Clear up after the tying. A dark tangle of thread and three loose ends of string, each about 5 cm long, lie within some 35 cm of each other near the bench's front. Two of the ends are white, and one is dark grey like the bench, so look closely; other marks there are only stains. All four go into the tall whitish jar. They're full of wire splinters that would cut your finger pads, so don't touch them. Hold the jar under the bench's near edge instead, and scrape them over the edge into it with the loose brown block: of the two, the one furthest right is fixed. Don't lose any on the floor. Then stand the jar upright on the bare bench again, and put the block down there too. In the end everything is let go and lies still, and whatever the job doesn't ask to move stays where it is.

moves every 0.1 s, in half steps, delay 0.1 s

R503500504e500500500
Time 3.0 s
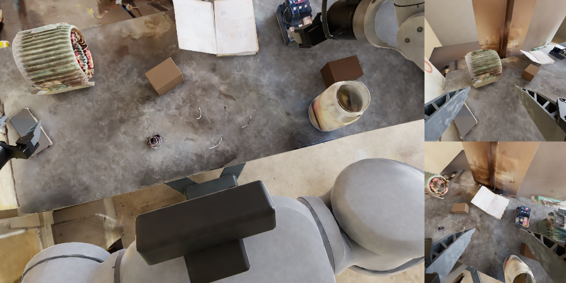C582 R552635328470583547585500553082e624578239 L389665281512557581599499487083e417622160

R506504514502504505500e500500496
R515508528506506510500e500498491
R528514538509508513500e501496485
R540516545513508515500e501496480
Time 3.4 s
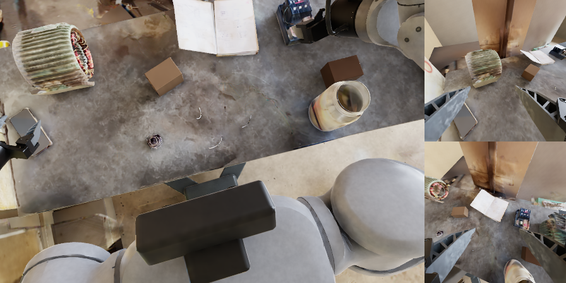C582 R553636332467580551586503552082e624578238 L389665281512557581599499487083e417622160

R551522546515506514500e500496478
R561528539519502512500e499494475
R570534526519498507500e498494472
R575544506518490504500e499494470
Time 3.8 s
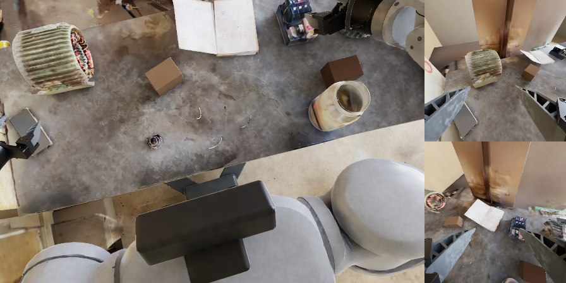C582 R563640341460568561585504552082e624577234 L389665281512557581599499487083e417622160

R573552483515482501500e497494470
R574564454511478496500e497494470
R569572429505472494500e497494470
R563580404500466491500e496496471
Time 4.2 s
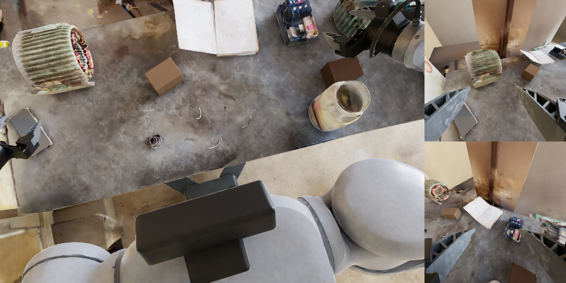C582 R575651335449561560575498566082e624576228 L389665281512557581599499487083e417622160

R559580386496464491500e496496471
R553576377491464491500e496496473
R546568377488468492500e496496478
R537554389487474494500e496498480
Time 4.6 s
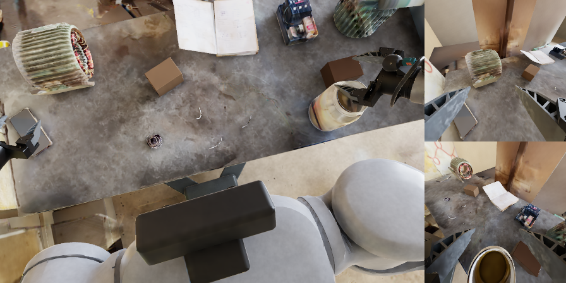C582 R585666311438566542553496584082e623575223 L389665281512557581599499487083e417622160

R529540411489480495500e496498485
R520522447493488496500e498498490
R510508480e500500496
R504500497
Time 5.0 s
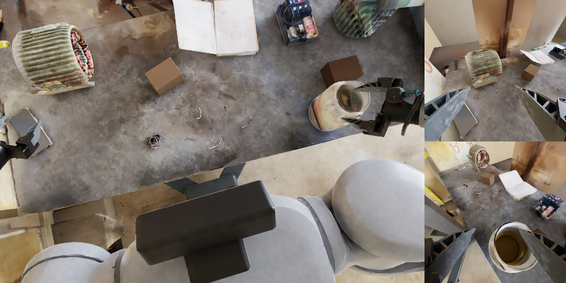C582 R590673296436571529542501591082e623575221 L389665281512557581599499487083e417622160

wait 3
L502504501e499502502
L504512504499500497500e502510505
L511526510498500495500e503520513
L520538514496502489500e504528520
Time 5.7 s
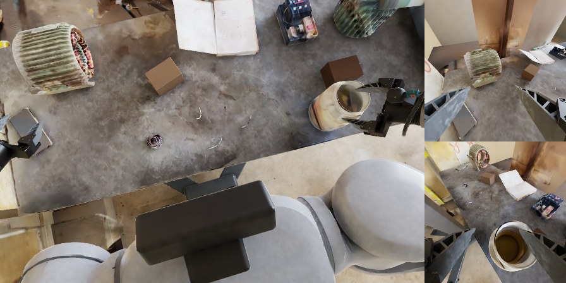C582 R590673296436571529542501591082e622575221 L390666282512558581599498487083e417624161

L532550521496504487500e504536527
L542556532496504485500e505544534
L557562542496506482500e505550543
L572566549493510483500e505552554
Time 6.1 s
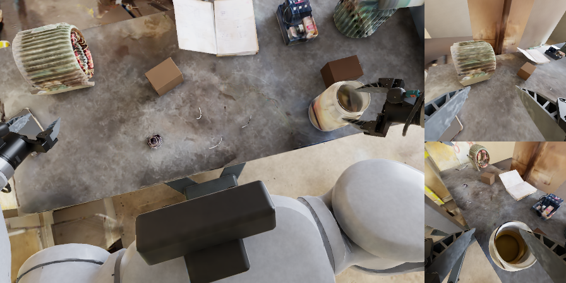C582 R590673296436571529542501591082e622575221 L397677286520559578598488484083e417631167

L587566559493516483500e504552564
L602560569493520483500e503552575
L613556574491524487500e503548584
L625548576492528489500e503542593
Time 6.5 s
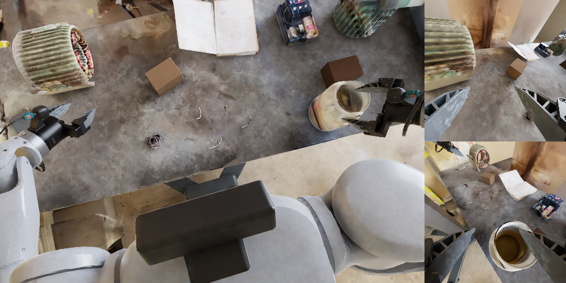C582 R590673296436571529542501591082e622575221 L415691298535561571594476474083e418641180

L632538577492532494500e502534599
L632532572491534500500e501524606
L626524570491536504500e499514609
L619520562491538509500e500504612
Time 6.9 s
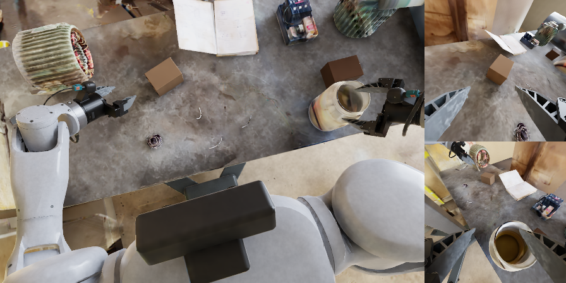C582 R590673296436571529542501591082e622575221 L441700311551565556585472456083e418647199

L605514554492538516500e501494610
L586512547492536521500e501484606
L566508542494534526500e501476601
L546506538495530529500e500470594
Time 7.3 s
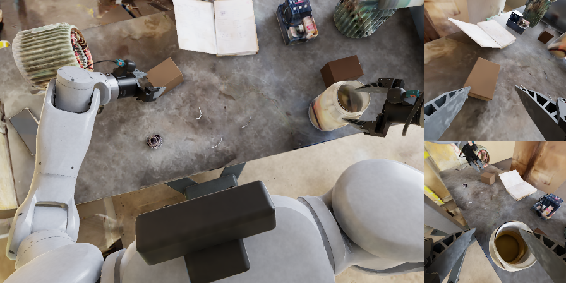C582 R590673296436571529542501591082e622575221 L460704321554575537574478437083e418646221

L529502537496528530500e502466586
L511502532497524532500e502462577
L500498531498518530500e504464564
L491498527499516529500e503466553
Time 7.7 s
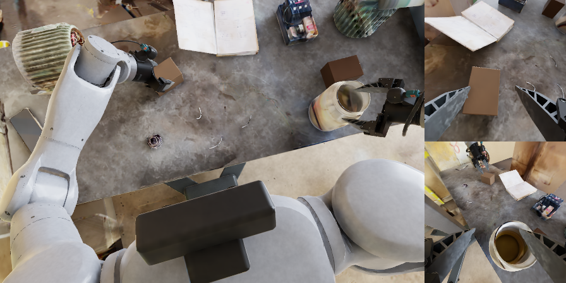C582 R590673296436571529542501591082e622575221 L465706327542587526565491424083e418639236

L488496523500512522500e504470542
L489494517499508515500e503478530
L491496509499504511500e502486519
L497498505e501494507
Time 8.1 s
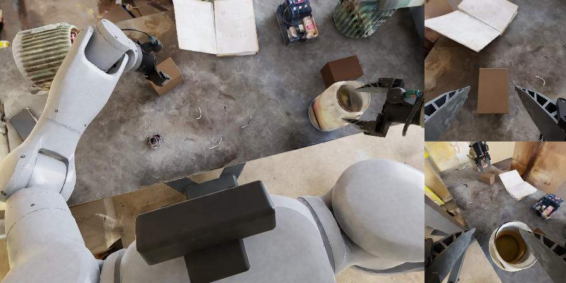C582 R590673296436571529542501591082e622575221 L462705331531592522560499420083e419634244

hold
hold
hold
hold
R501512498500500500460 L499512497493500510500
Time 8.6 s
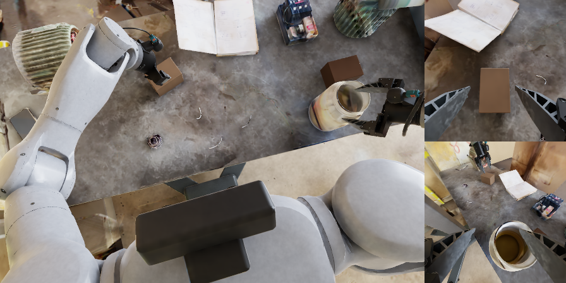C582 R590673296436571529542501591082e623575221 L462705332530593522559500419083e419633246

R499522497500500500460 L499520497487502518500
R498520499500500500471 L505514498489502513500
R499516502502500501490 L504512502495500506500
R501518503 L500516500497500505500
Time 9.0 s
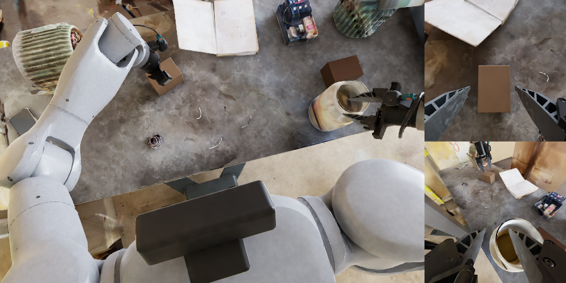C582 R590676295436571529542501591041e623576222 L462708331522596516559500419083e422632250

R500520500 L501516498
R499518502 L500512500499500502500
R499516502 L501514498497500501500
R499514502 L503512499496502503500
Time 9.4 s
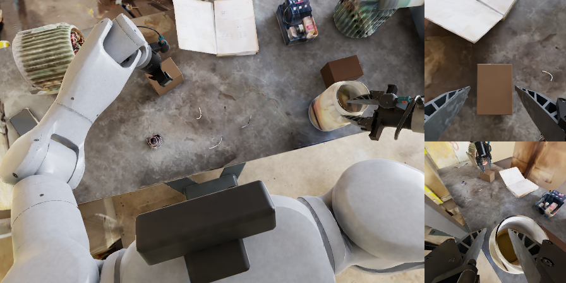C582 R590680295436571530542500591040e623577224 L462711331519597515559500419083e424632251

R499512502 L503510499
R501510503 L502506501
R501508503 L500508500
R501506503 L500510500
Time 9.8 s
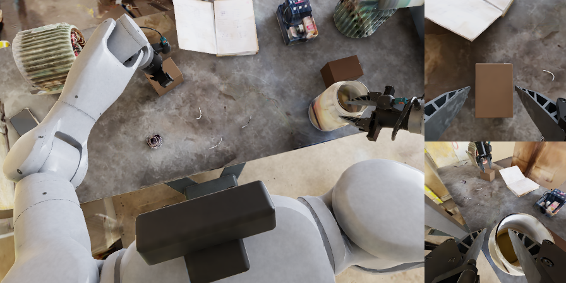C582 R590682295436571530542500591040e624578226 L462713331518597513559500419083e425632252

R499506502 L501512498
R499506502 L501510498
R499506502 L501510498
R501506503 L503510499
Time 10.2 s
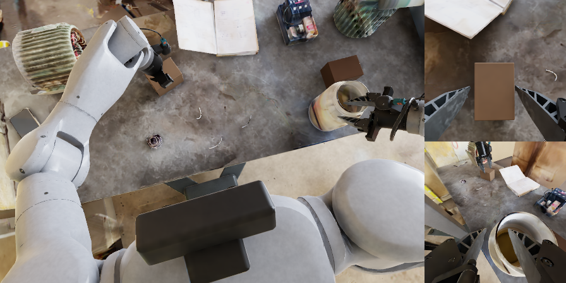C582 R590683295436571530542500591040e624579226 L462714331518597513559500419083e426633252

R501506503 L503510499
R501504503 L503508499
R499504502 L501510498
R501506503 L501510498
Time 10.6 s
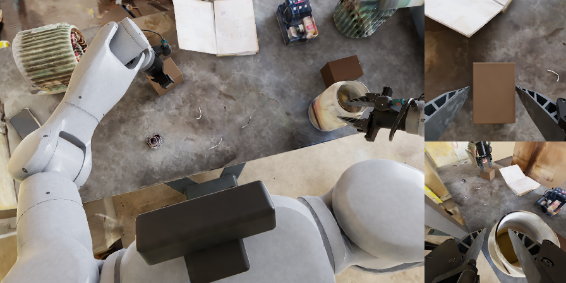C582 R590684295436571530542500591040e624579227 L462716331518597513559500419083e427633252

R502506501 L501510498
R501504503 L500508500
R499502502500500500460 L500504500500500500460
R499502502500500500460 L502502501500500500460
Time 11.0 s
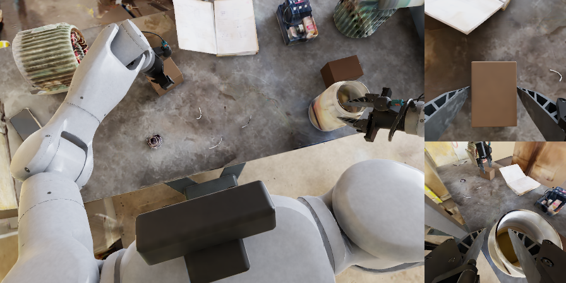C582 R590685295436571530542500591033e624580228 L462717331518597513559500419076e427634252

R501502503500500500475 L503500499500500500460
R501502503500500500487 L503500499500500500460
R500500500500500500487 L501500498500500500460
R500500500501500498487
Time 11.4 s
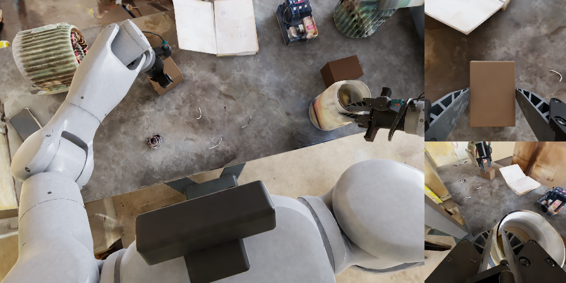C582 R590685295435570529542500591014e624580228 L462718331518597513559500419070e427634252

hold
hold
hold
hold
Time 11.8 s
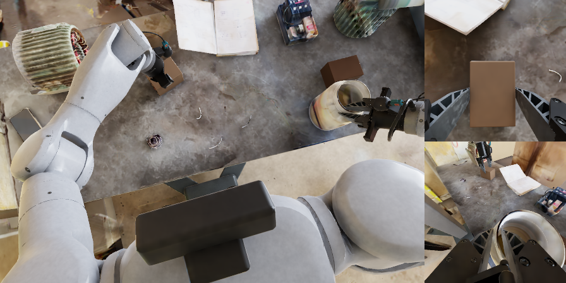C582 R590685295436571530542500591014e624579227 L462718331518597513558500419070e427634252

R503486495
R505470489
R512452457
R521444428
R528442413
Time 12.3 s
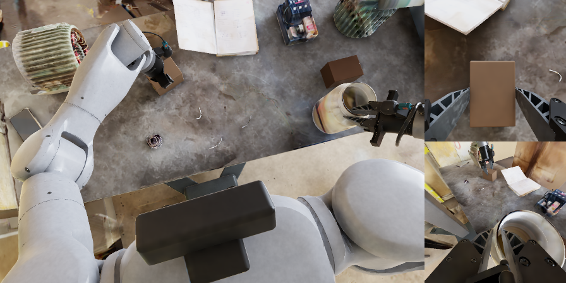C582 R591679289436571529541500591014e622575220 L462718331518597513558500419070e427634252

R527442415
R527442415
R528442413
R518464451
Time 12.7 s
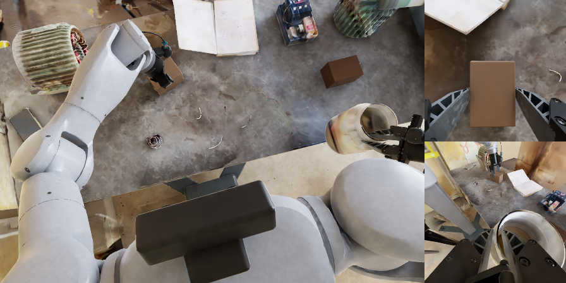C582 R596668271435571529541500591014e615566207 L462718331518597513559500419070e427634252

R507488486
R497496501
R497496501
R497498501
R497498501
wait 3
R504504497e501504498
R514516489499504497490e498514486
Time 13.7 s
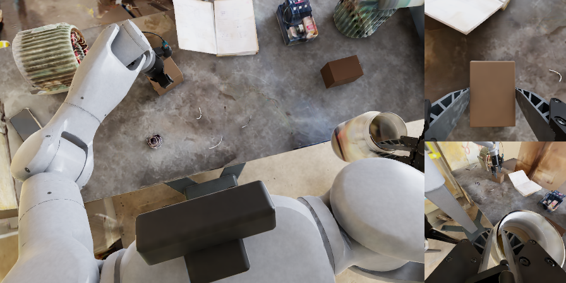C582 R598665267436571530542500591014e612563202 L462718331518597513559500419070e427634252

R530538475500510491490e496528469
R539558462501514489490e489544454
R538578450499518488490e486562444
R527598442498520490490e481578439
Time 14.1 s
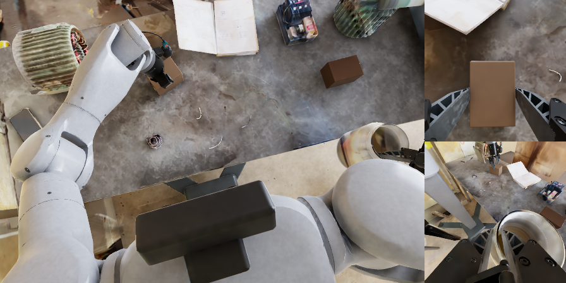C582 R604674260443575533547498588014e611570196 L462718331518597513559500419070e427634252

R504618437499518493490e475596438
R477636439497516496490e468610444
R441646448497514501490e461622452
R403652461497508505490e455630464
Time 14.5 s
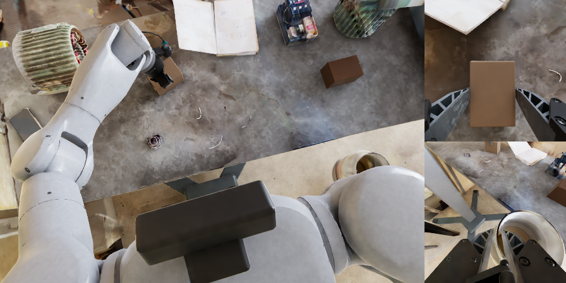C582 R603700246451580536556497583014e605589185 L462718331518597513559500419070e427634252

R367650476499500511490e450634479
R341638497502494514490e447630494
R324620513504490513490e445622506
R320598524505486512490e445608515
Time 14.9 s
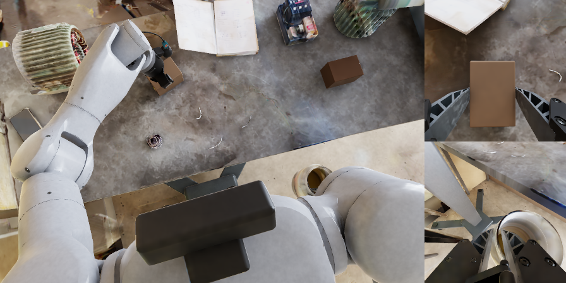C582 R577729240446578533554502584014e596613181 L462718331518597513559500419070e427634252

R330572531507484513490e449594522
R351550535508486511490e454576524
R387532529507488508490e465554521
R430516519506492505490e479532514
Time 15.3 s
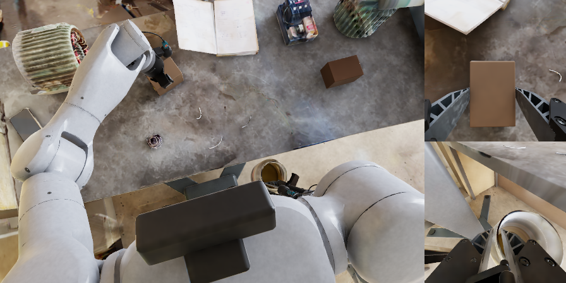C582 R545743244438572530544501590013e586630184 L462718331518597513559500419070e427634252

R473506509e492514507
R493502501
hold
hold
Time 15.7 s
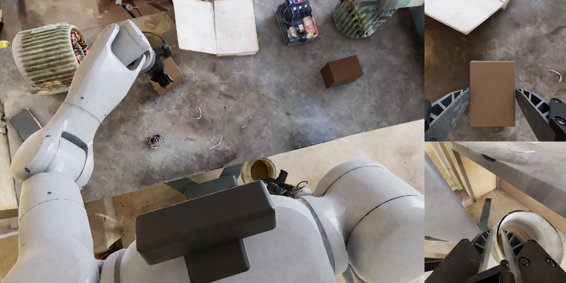C582 R539745246436571530542500591013e584634186 L462718331518597513559500419070e427634252

hold
R496502512e501506507
R489500535e499516515
R488498543e498518517
R492496530e499512511
R498498508
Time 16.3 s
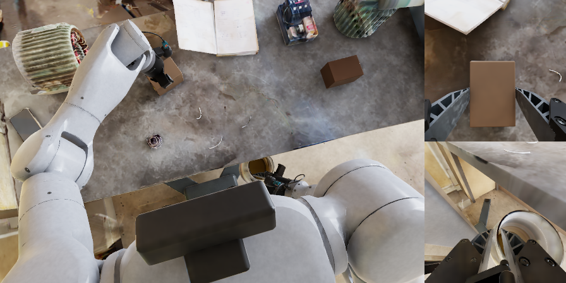C582 R538745252436571530542500591013e584636188 L462718331518597513559500419070e427634252

R502500501
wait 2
L504488491500486500490
L511476483500472500490
L521480475502472492490
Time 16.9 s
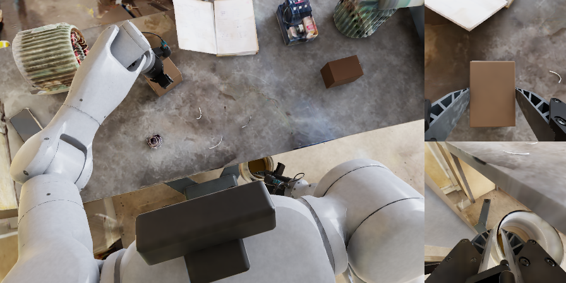C582 R538745252436571530542500591013e584636188 L462716330516598514565500424070e426635250

L521488481502482496490
L517494475499476502490e436406535
L523490467500464504490e428388545
L513492446497452510490e433406527
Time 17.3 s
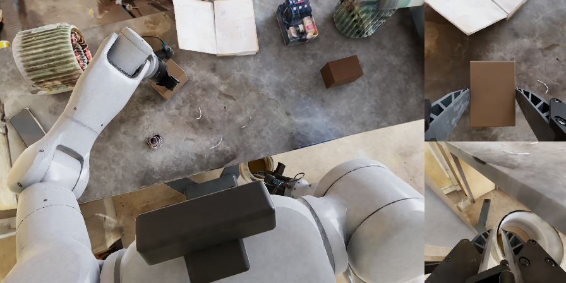C582 R538745252436571530542500591013e584636188 L467714328520596518573498432070e423636247

L500506420492440512490e445446499
L499514399487432512490e458480477
L504516384483428512490e470504465
L512516378482430509490e480514463
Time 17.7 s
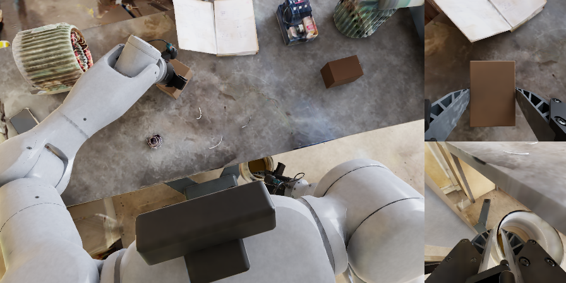C582 R538745252436571530542500591013e584636188 L471712326516595526586500449070e418630247

L519516377483432507490e488522465
L523514382484436505490e496526467
L525516401487444504506e505530471
L528518431493460501500
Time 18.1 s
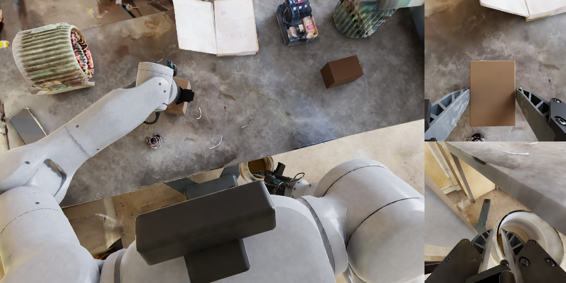C582 R538745252436571530542500591013e584636188 L473714310503597524599501487070e416633243

L521514470499482497509
L515510492
L514506503
L519506503
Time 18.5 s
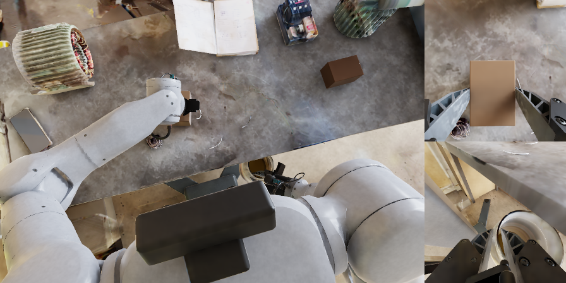C582 R538745252436571530542500591013e584636188 L476717304500597522600500500070e418637240

L535504502
L546504498500504500500
L560502496498506499500
L564502496498506499500
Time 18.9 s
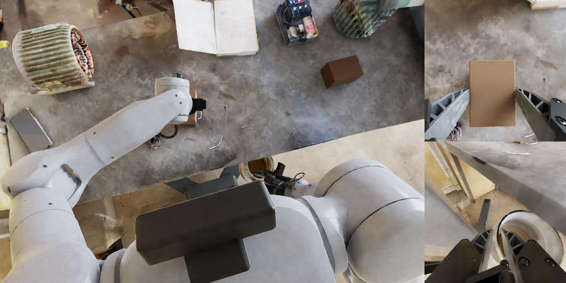C582 R538745252436571530542500591013e584636188 L481718305499597523600501499070e422638242

L569502496501510498500
L569502496501512498500
L566502497498516499500
L568500498498522499500
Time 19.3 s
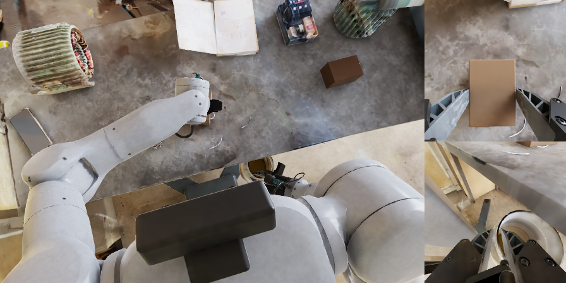C582 R538745252436571530542500591013e584636188 L493718305501597523600501492070e429640246

L567500500501528498500
L565500499501532498500
L561500499500536500500e528478538
L559498498500540500500e528472543
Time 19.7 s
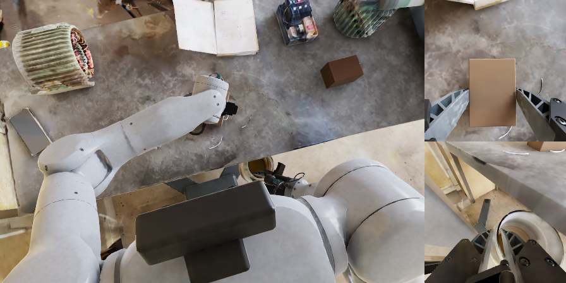C582 R538745252436571530542500591013e584636188 L506718305506597522596500472070e436639251

L553498497500542500500
L551498496500540500500
L551498492500540500500
L550498489500540500500e527454545
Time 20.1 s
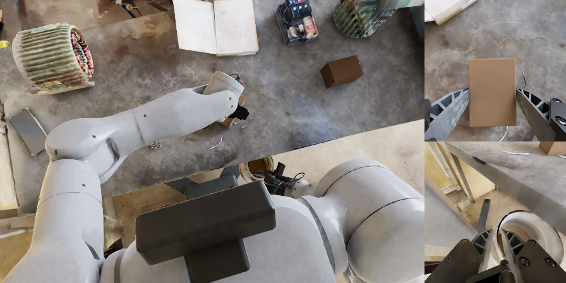C582 R538745252436571530542500591013e584636188 L516718304512597519584500446070e441634258

L546500485502540501500e528446547
L540498487504540502500
L541498480502540501500
L544500475500540500500e538454535
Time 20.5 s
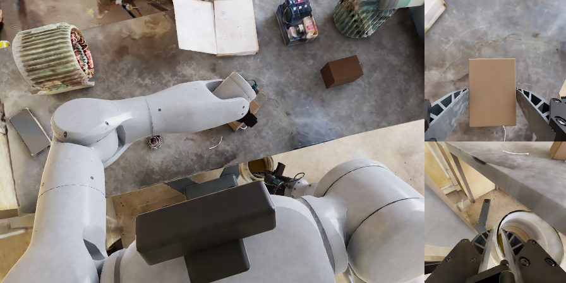C582 R538745252436571530542500591013e584636188 L525718301517597515565500424070e446626266

L543500468500540500500e543448535
L537500467503540504500
L522500478501524503500
L520500474500516500500
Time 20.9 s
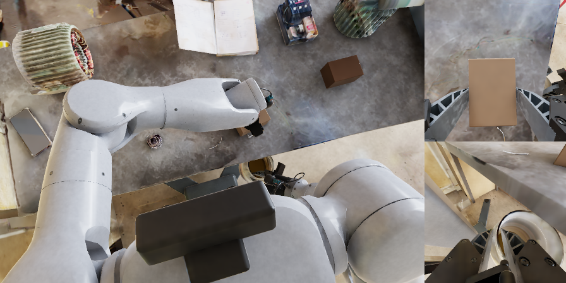C582 R538745252436571530542500591013e584636188 L532718295520597510544500410070e453619271

L518500473500516500500e522472513
L522500469500516500500e529468514
L516500477502514501500
L513500479500510500500
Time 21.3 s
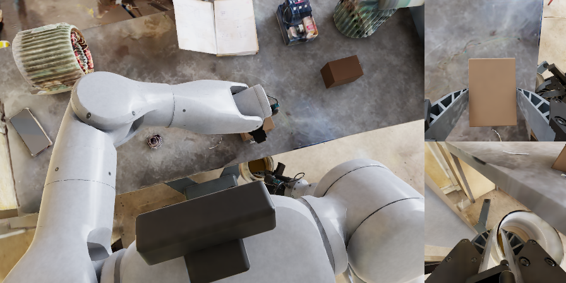C582 R538745252436571530542500591013e584636188 L535718291521597508535500406070e457615273

L511500479498508499500
L510500480500506500500
L509500482500506500500e515484505
L511500483498506499500e515482505
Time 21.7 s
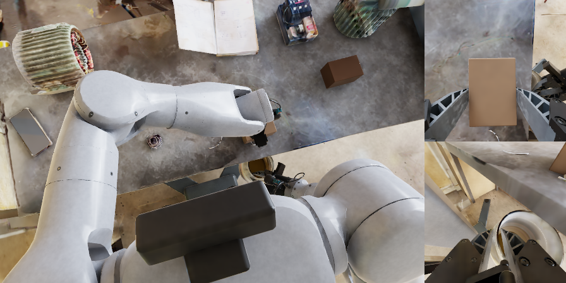C582 R538745252436571530542500591013e584636188 L537718288521597507531500405070e458614273

L508500484500508500500
L507500486
L505500489
L505500494
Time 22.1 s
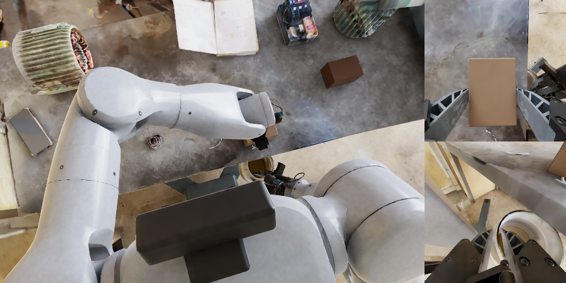C582 R538745252436571530542500591013e584636188 L538718286521597507528500404070e459612274

L505500494
L505500494
L504500496
L503500495
L502500496
hold
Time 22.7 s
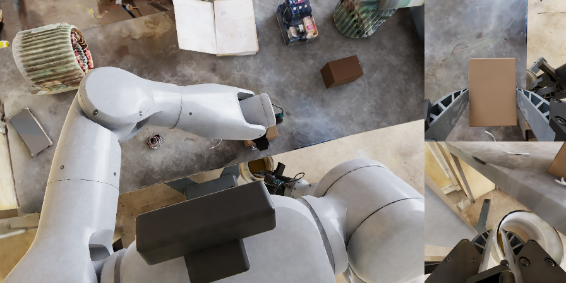C582 R538745252436571530542500591013e584636188 L538718286522597507528500404070e460612274

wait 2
L505500489500502500500
L508500479500504500500
L508500475
L505500480
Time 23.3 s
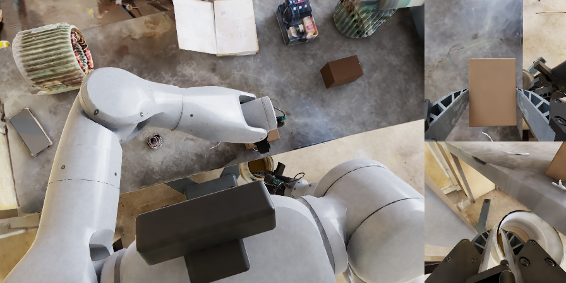C582 R538745252436571530542500591013e584636188 L539718283522597506526500404070e460613274

L504500479
L504500479
L504502479
L503502481
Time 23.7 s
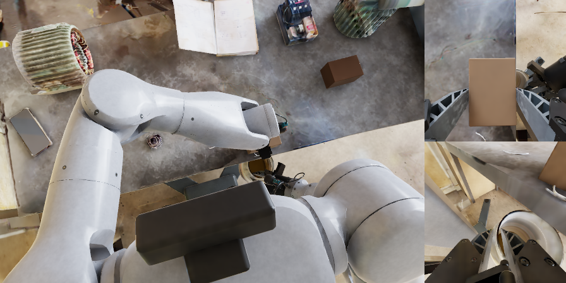C582 R538745252436571530542500591013e584636188 L540718280522597506526501403070e460613273

L504502478e506498501
L504502478e508496502
L502500483
L501500485
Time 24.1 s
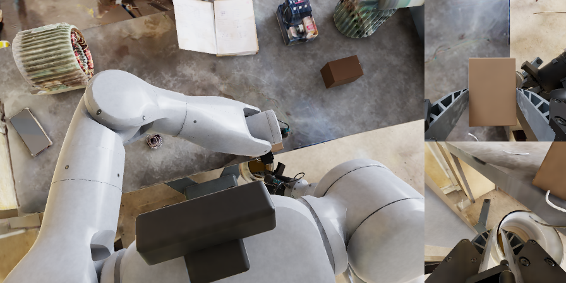C582 R538745252436571530542500591013e584636188 L541719276522597506526500404070e461614273

L502500487
L502492492500500500490
L499484497
L500486504
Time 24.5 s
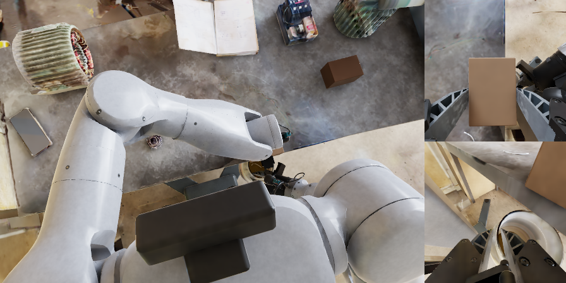C582 R538745252436571530542500591013e584636188 L542718273522597506526500403070e461614273

L497494510
L497498505
L497498505
L499498506
L499498506
L499498506
L498500504
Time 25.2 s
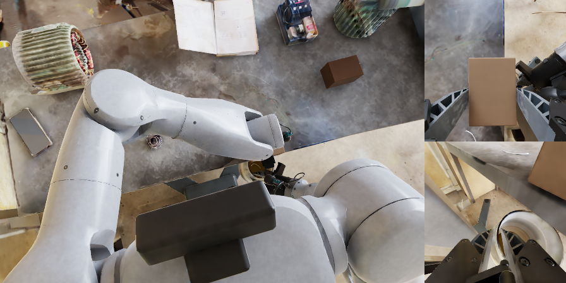C582 R538745252436571530542500591013e584636188 L542717273522597506526500403070e461613273

hold
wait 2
L491482500500490500490
L484464501500480500490
L461472498498476499490
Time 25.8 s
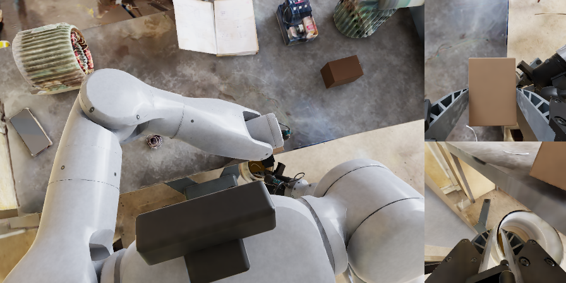C582 R538745252436571530542500591013e584636188 L540714274521597508531501405070e458613273

L438490498498476499490
L428502497500474500490
L428502496500474500490
L428502493498474499490e437494487
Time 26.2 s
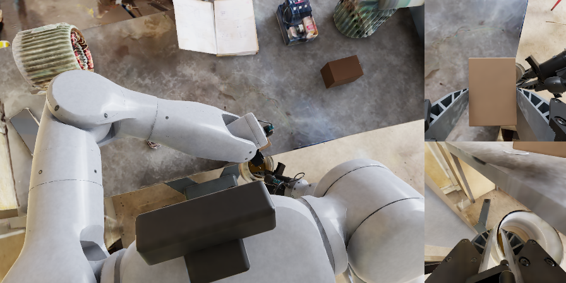C582 R538745252436571530542500591013e584636188 L529712274520597512549501413070e447613272

L427502495498474499490
L425500498499474502490
L426500496499474502490
L428500496500474500490
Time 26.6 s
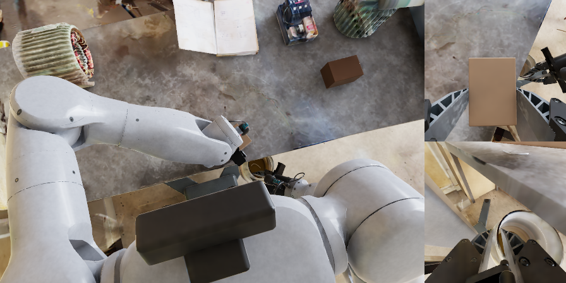C582 R538745252436571530542500591013e584636188 L514712274517597515564501424070e434612269

L427502495498472499490
L424502496498472499490
L425500498500474500490
L426500496500474500490
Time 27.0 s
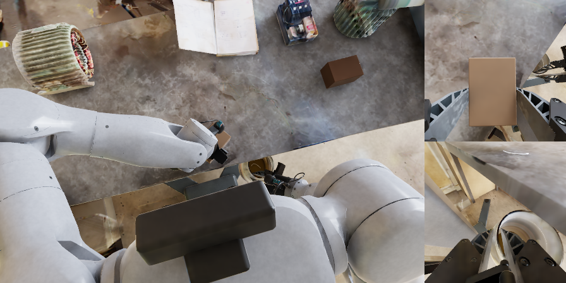C582 R538745252436571530542500591013e584636188 L499712274514597518578500438070e422611262

L426500496500474500490e441498453
L426502496499472502490e443498449
L428502496498472499490
L429500494498472499490
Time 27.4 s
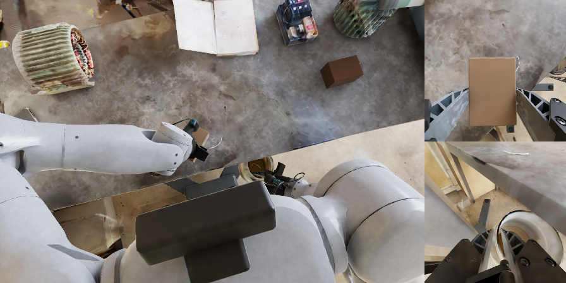C582 R538745252436571530542500591013e584636188 L484712274510597520589500454070e410609253

L426500496500472500490
L428500497500474500490
L428500497500474500490
L428500497500472500490
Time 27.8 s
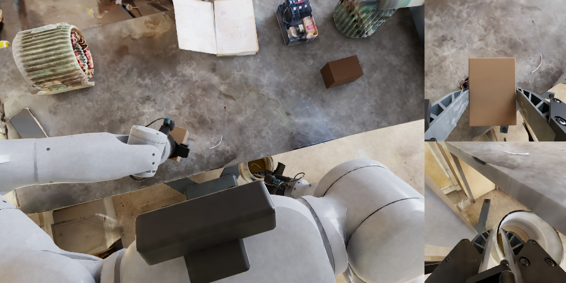C582 R538745252436571530542500591013e584636188 L469712274506597522596500472070e401606243

L428500496500472500490
L428500496500472500490
L428500496498474499490
L428500497498474499490
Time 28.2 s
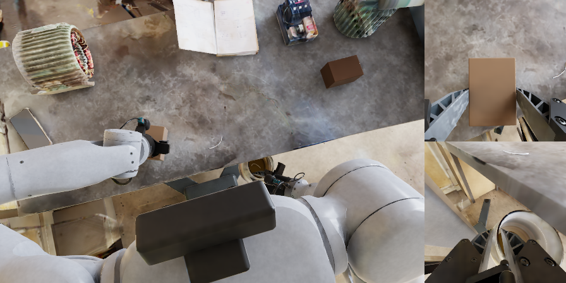C582 R538745252436571530542500591013e584636188 L455713273502597523600500491070e395603233

L424500500500472500490e478492440
L427500499502472501490e482494442
L450518497500480500506
L470536496500488500500
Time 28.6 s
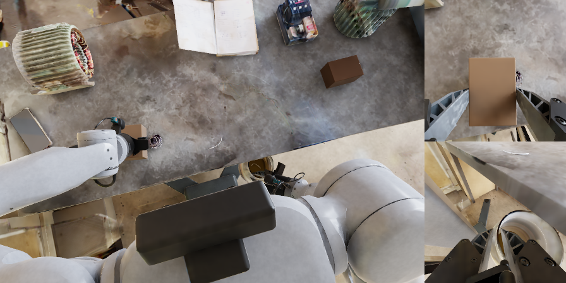C582 R538745252436571530542500591013e584636188 L440713273497597523600501510070e392602223

L488530496498494499509
L500520496
L511512501501502498500
L517510502
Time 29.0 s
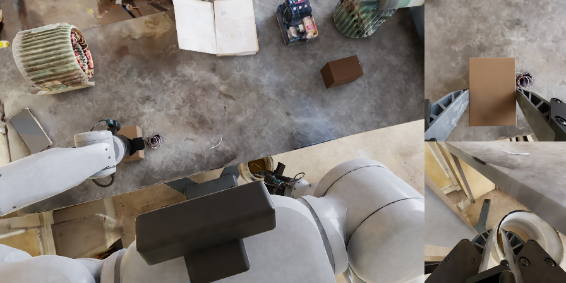C582 R538745252436571530542500591013e584636188 L437718273496597522599501514070e392603223

L527506500500504500500
L535504502498506499500
L555504503499508497500
L564504505498508499500
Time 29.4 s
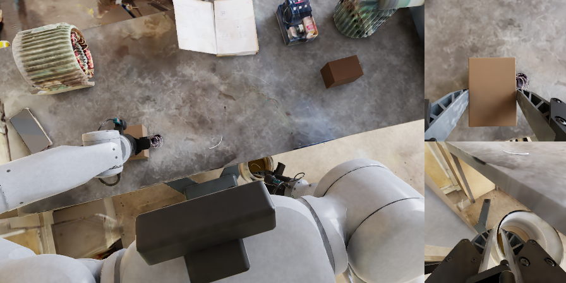C582 R538745252436571530542500591013e584636188 L442719275497597523599501512070e394605227

L572502503498506499500
L574502504
L575502502
L575502502
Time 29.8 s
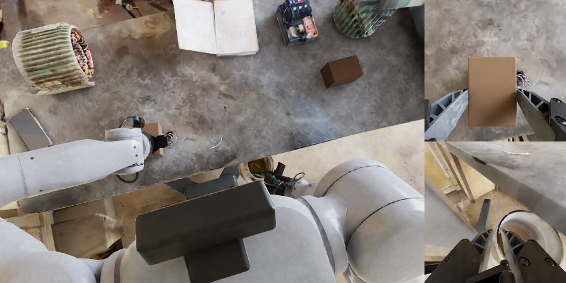C582 R538745252436571530542500591013e584636188 L455719276497597523600501509070e398610236

L573502501e531536531
L572502500499500497500e534538530
L572502500
L571504502499498497500
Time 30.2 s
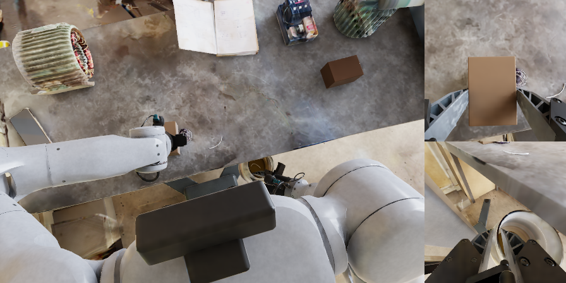C582 R538745252436571530542500591013e584636188 L468719277497597523599501510070e405616243

L573504501
L573502501
L573502501498498499500
L571502502
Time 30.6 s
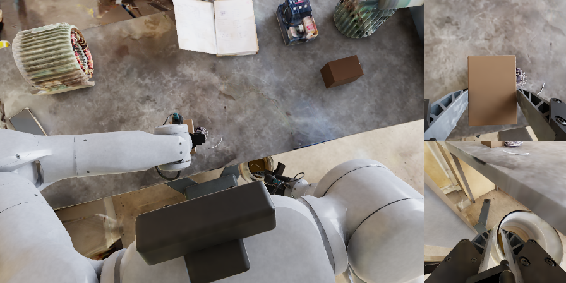C582 R538745252436571530542500591013e584636188 L481719278497597523599501512070e413622250

L572502503
L571504502501498498500
L572504503
L572502503
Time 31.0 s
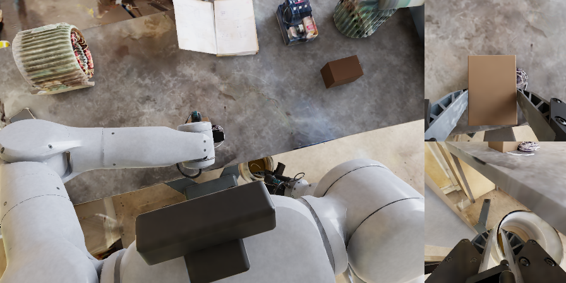C582 R538745252436571530542500591013e584636188 L494719280496597523599501514070e424627255

L568502507498508499500
L563502509498516499500
L555500512501528498500
L547500512501536498500
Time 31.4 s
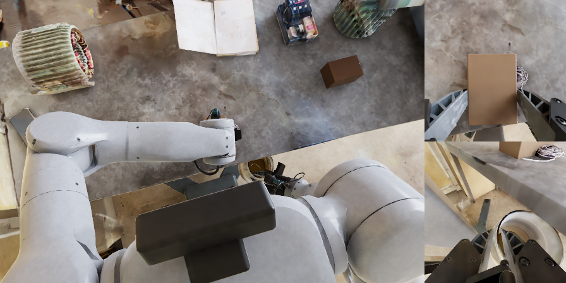C582 R538745252436571530542500591013e584636188 L506719282498597523600500506070e434629260

L538502514500538500500e529476528
L536502513500538500500e525476526
L533500510500540500500
L534500508500540500500
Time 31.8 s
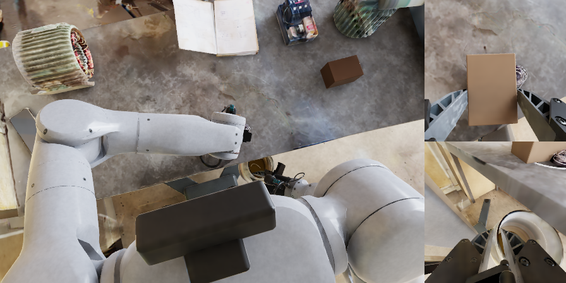C582 R538745252436571530542500591013e584636188 L514719284505597522598500479071e439625264

L532502507502540501500
L531502504502538501500
L520502501500522500500
L517502497500520500500
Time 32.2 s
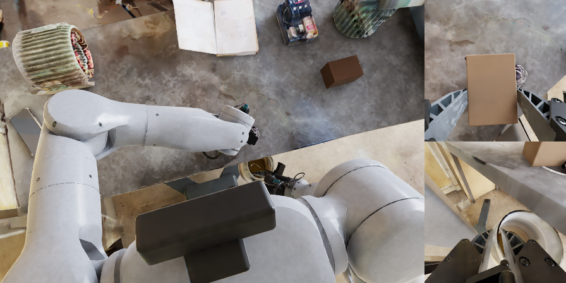C582 R538745252436571530542500591013e584636188 L520719286510597520589500454071e443622267

L519502498500524500500
L520502496500524500500
L513502497500514500500
L509502496499512502500
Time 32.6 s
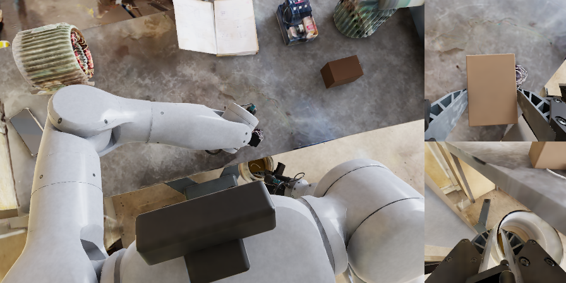C582 R538745252436571530542500591013e584636188 L524719286513597519581500442071e445620269

L511502496500516500500
L513502496500518500500
L511502496500516500500
L513502497500514500500
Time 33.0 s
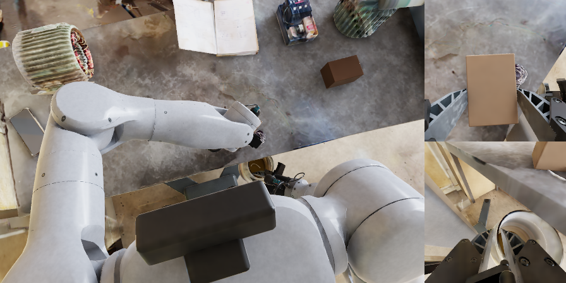C582 R538745252436571530542500591013e584636188 L526719286515597517575500433071e447619270

L506502496499508502500
L503502495
L502502496e497508496
L502502496e496508496
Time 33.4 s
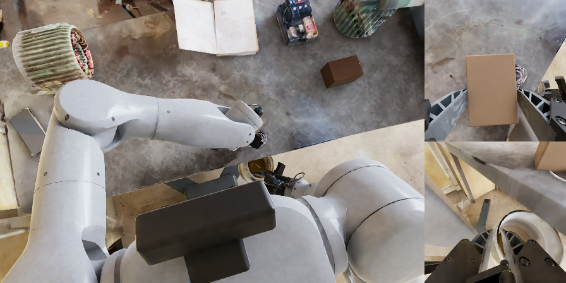C582 R538745252436571530542500591013e584636188 L527719286515597517571501430071e448618270

L500502496
hold
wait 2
R508500497 L509502496498514499500
R515500496 L516502495498528499500
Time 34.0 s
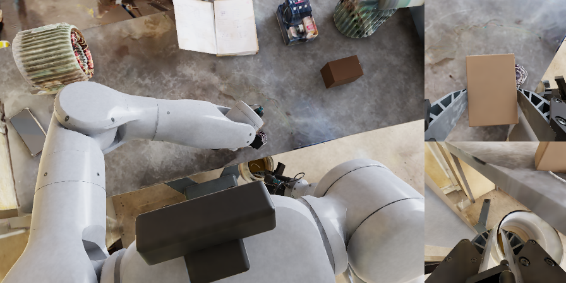C582 R538745252436571530542500591013e584636188 L527719286516597516570500429071e448619270

R521502495 L520500496500530500500
R521502495 L520500496502530501500
R515502496 L521500495502532501500
R508502497 L521500495500532500500
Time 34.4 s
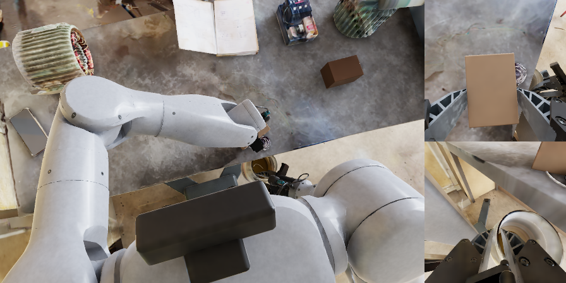C582 R541745252436571530542500591013e585636188 L531720284519597512553500415071e452616272

L519500494500532500500
L518500496502530501500
L515498492502526501500
L513498491502522501500
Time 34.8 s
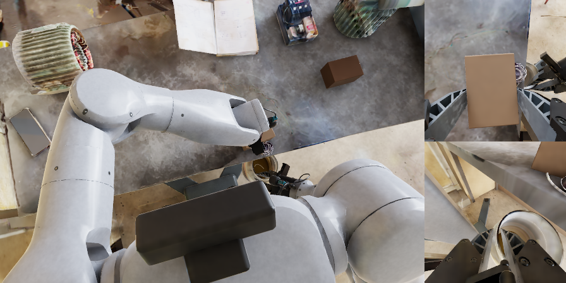C582 R541745252436571530542500591013e585635189 L535720283522597507533500406072e456613273

L511500487500512500500
L509500487
L507500481
L510500476
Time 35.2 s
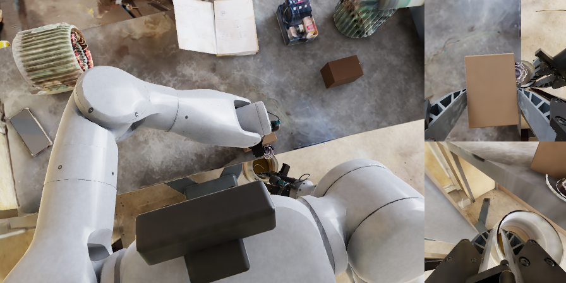C582 R541745252436571530542500591013e585635188 L536720281522597506526500403071e458612274

L510500476
L509498478
L510498476
L509498478
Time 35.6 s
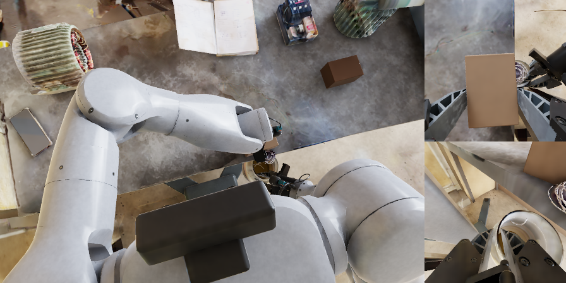C582 R542745252436571530542500591013e585635188 L537720277522597506526500403071e458613274

L511500479
L511500479
L508490484500500500490
L505484489
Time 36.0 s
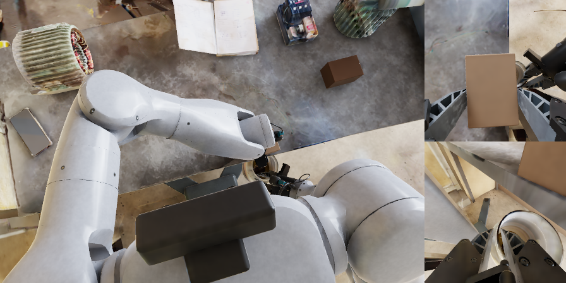C582 R542745252436571530542500591013e585635188 L538720274522597506526500404071e459614273

L506484501
L501492512
L499496515
L499496520
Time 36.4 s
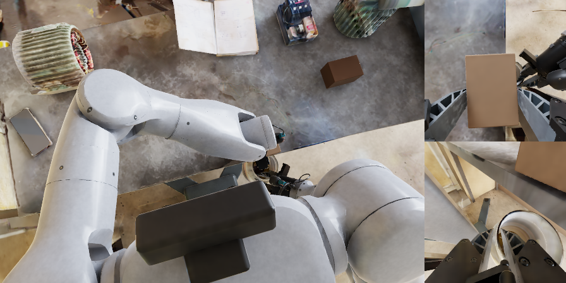C582 R542745252436571530542500591013e585635188 L538718273522597506526500403071e458613273

L499496520
L498498517
L499498515
L499498515e504486504
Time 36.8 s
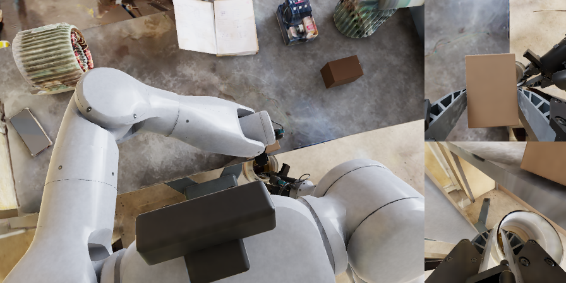C582 R542745252436571530542500591013e585635188 L537718275522597506526500403071e458612274

L500496513e504486504
L501496512
L503500508
L504500511
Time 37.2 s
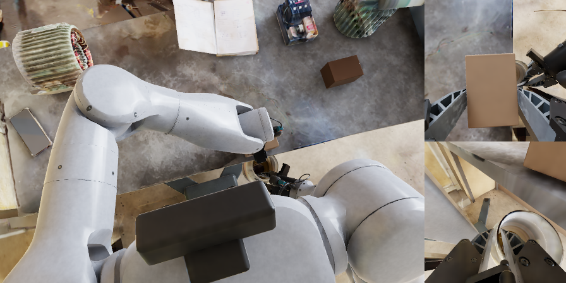C582 R542745252436571530542500591013e585635188 L536718277521598506526500404071e459611274

L504500511
L504500511
L504500511
L503498508
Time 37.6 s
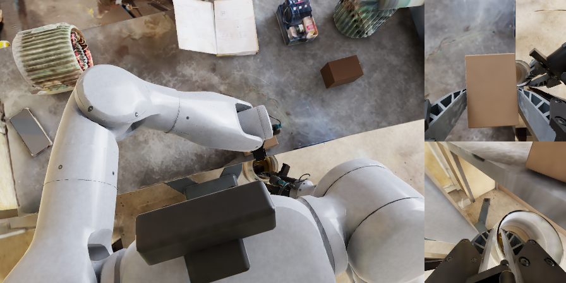C582 R542745252436571530542500591013e585635188 L536719279521598506526500404071e459611274

L504500506
L504504504
L504504504
L506502501
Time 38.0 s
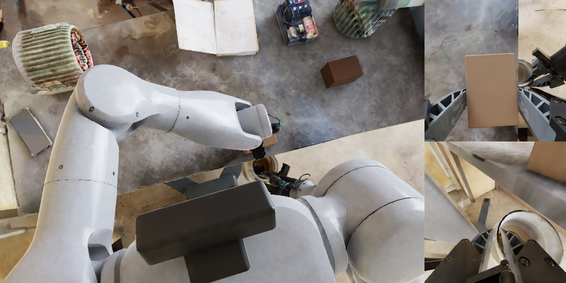C582 R542745252436571530542500591013e585635188 L536720279521598506526500404071e459611274

L506498501
L504498500
L504498500
L504498500
L504498500
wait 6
R505496489
R511494479
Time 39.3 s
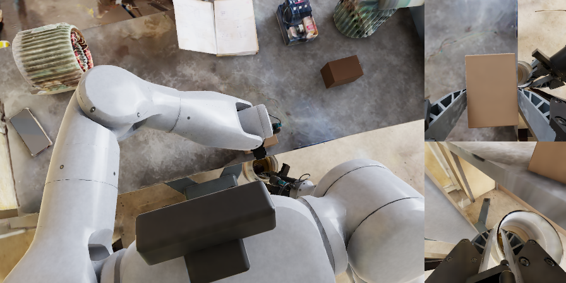C582 R542745251436571530542500591013e585635188 L536720280522597506526500403071e459611274

R513494473
R510496480
R521472475
R536448464
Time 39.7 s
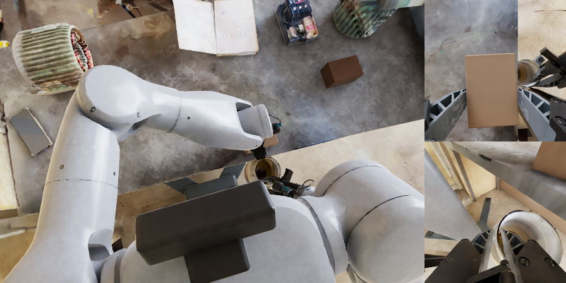C582 R544743247436571530542500591013e587631186 L537720280522597506526500403071e459611274

R544426470
R542414487
R539408502
R540408500
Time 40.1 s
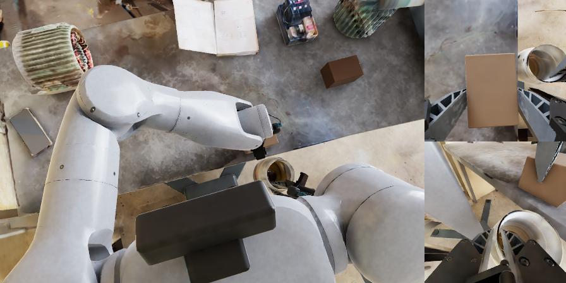C582 R552727244436570530543500591013e591619180 L537720280522597506526500403071e459611274

R541408498
R541410498
R539410497
R539410497
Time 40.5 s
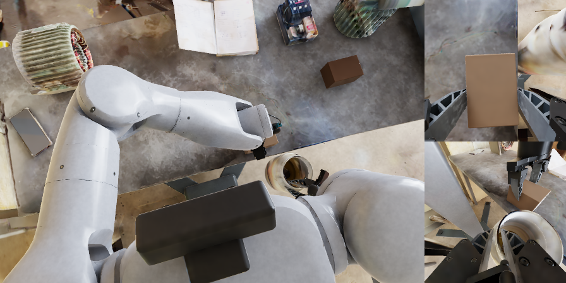C582 R560708245436570530543500591013e595603177 L537720280522597506526500403071e459611274

R541410498497498496490
R541410498
R535412511
R530414521
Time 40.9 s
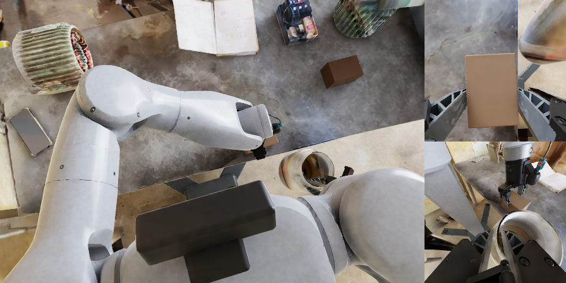C582 R567690246436571530542500591013e597588177 L537720280522597506526500403071e459611274

R520426550
R513438573
R505464549
R500490513
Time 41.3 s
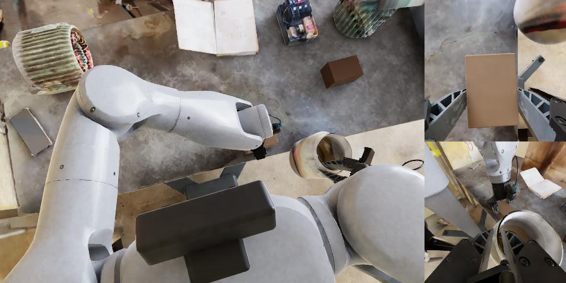C582 R571675257436571530542500591013e599580180 L537720280522597506526500403071e459611274

hold
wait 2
R501506512e508510506
R498520544501502503490e535534529
R493534586e564560559
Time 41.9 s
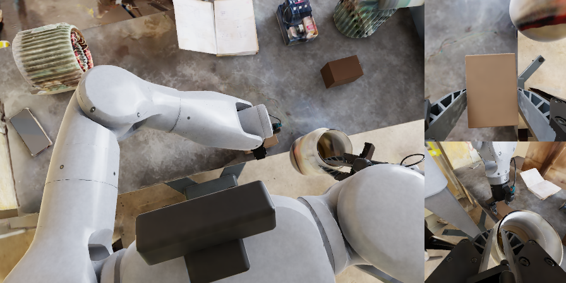C582 R571676260437572529542501591013e602582183 L537720280522597506526500403071e459611274

R488542614e577576588
R486536627e575576605
R486526618503494499490e559560601
R488514581502494496490e536536572
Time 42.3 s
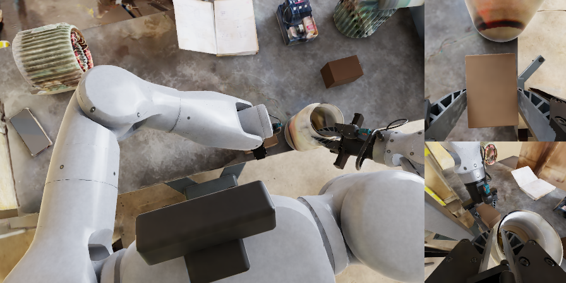C582 R570684281436571530543501590013e614593196 L537720280522597506526500403071e459611274

R495504538e515516532
R499502511
hold
hold
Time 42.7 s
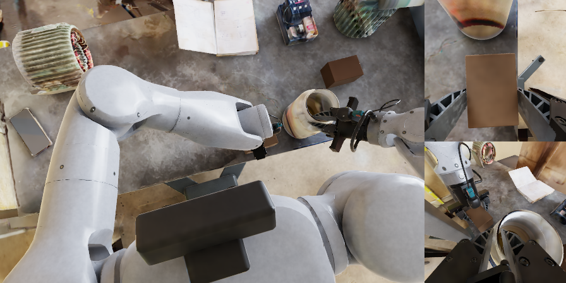C582 R568685288437572529541500591013e618598204 L537720280522597506526500403071e459611274

hold
hold
R503502499500502500525 L500500500500500500514
R503502499500502500525 L500500500500500500513
R503500499500500500520 L500502500500500500509
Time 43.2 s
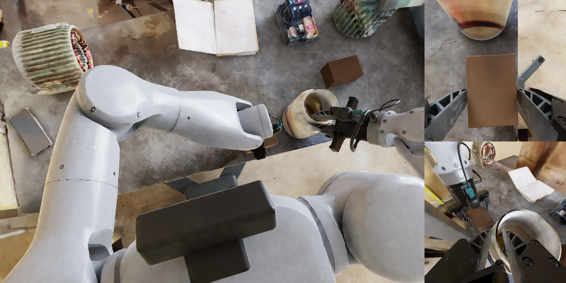C582 R568685288437572529542500591026e618598204 L537720280522597506526500403078e459611274

hold
hold
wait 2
R500478500 L498476499
R500456500 L498452499
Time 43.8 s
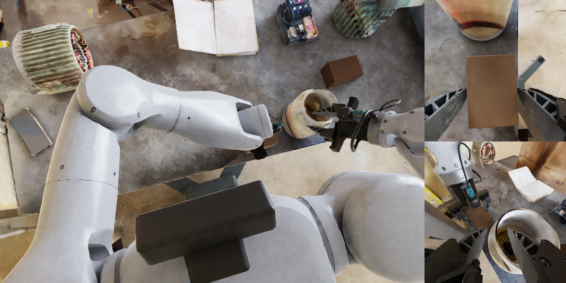C582 R569684288437572529542500591037e618597204 L537719279522597506526500403082e459610274

R498442499 L500438504
R499438497 L499438506
R501448498 L499452506
R500458500 L498464504
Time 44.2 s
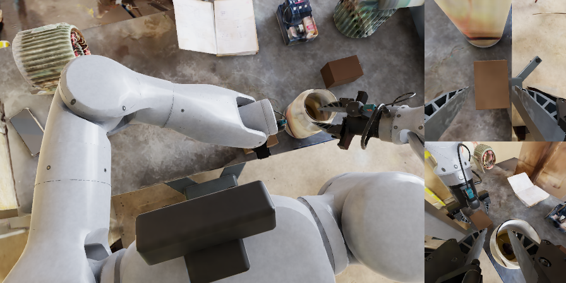C582 R569673288436571529541500591037e617594200 L537708279522597506526500403082e456605276

R500478500 L496480503e502474505
R500492500 L498492504e504480504
hold
hold
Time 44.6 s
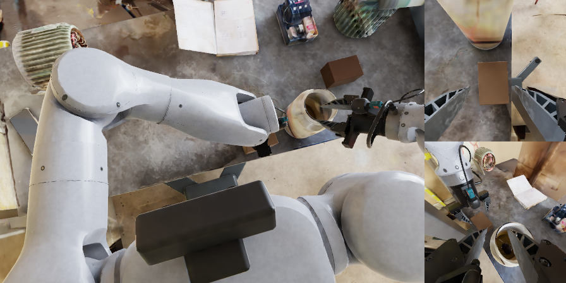C582 R569669288437572529542500591037e616593198 L537705280522597506526500403082e456601276

hold
hold
hold
hold
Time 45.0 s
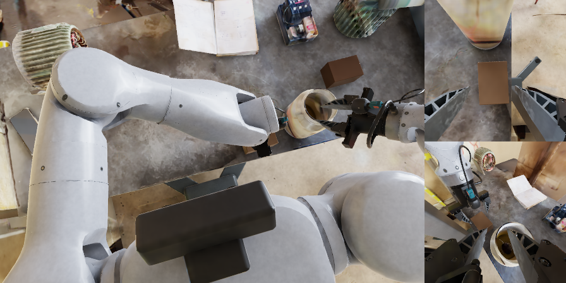C582 R569669288437572529542500591037e616593198 L537705280522597506526500403082e456601276

hold
hold
hold
hold
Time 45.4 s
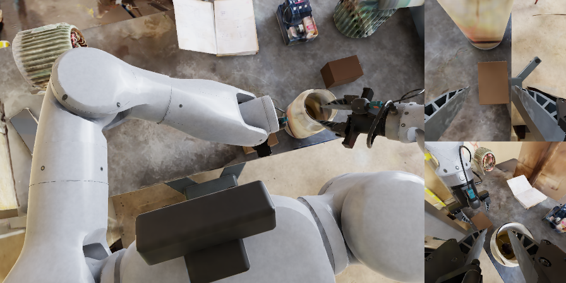C582 R569669288437572529542500591037e616593198 L537705280522597506526500403082e456601276

hold
hold
hold
hold
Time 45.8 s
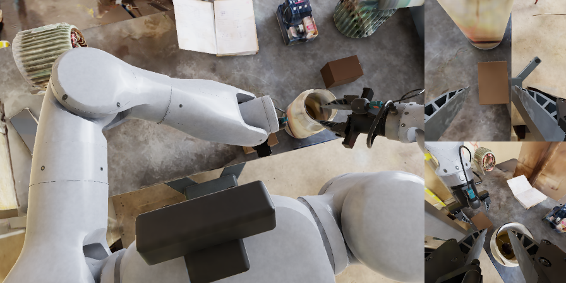C582 R569669288437572529542500591037e616593198 L537705280522597506526500403082e456601276

done
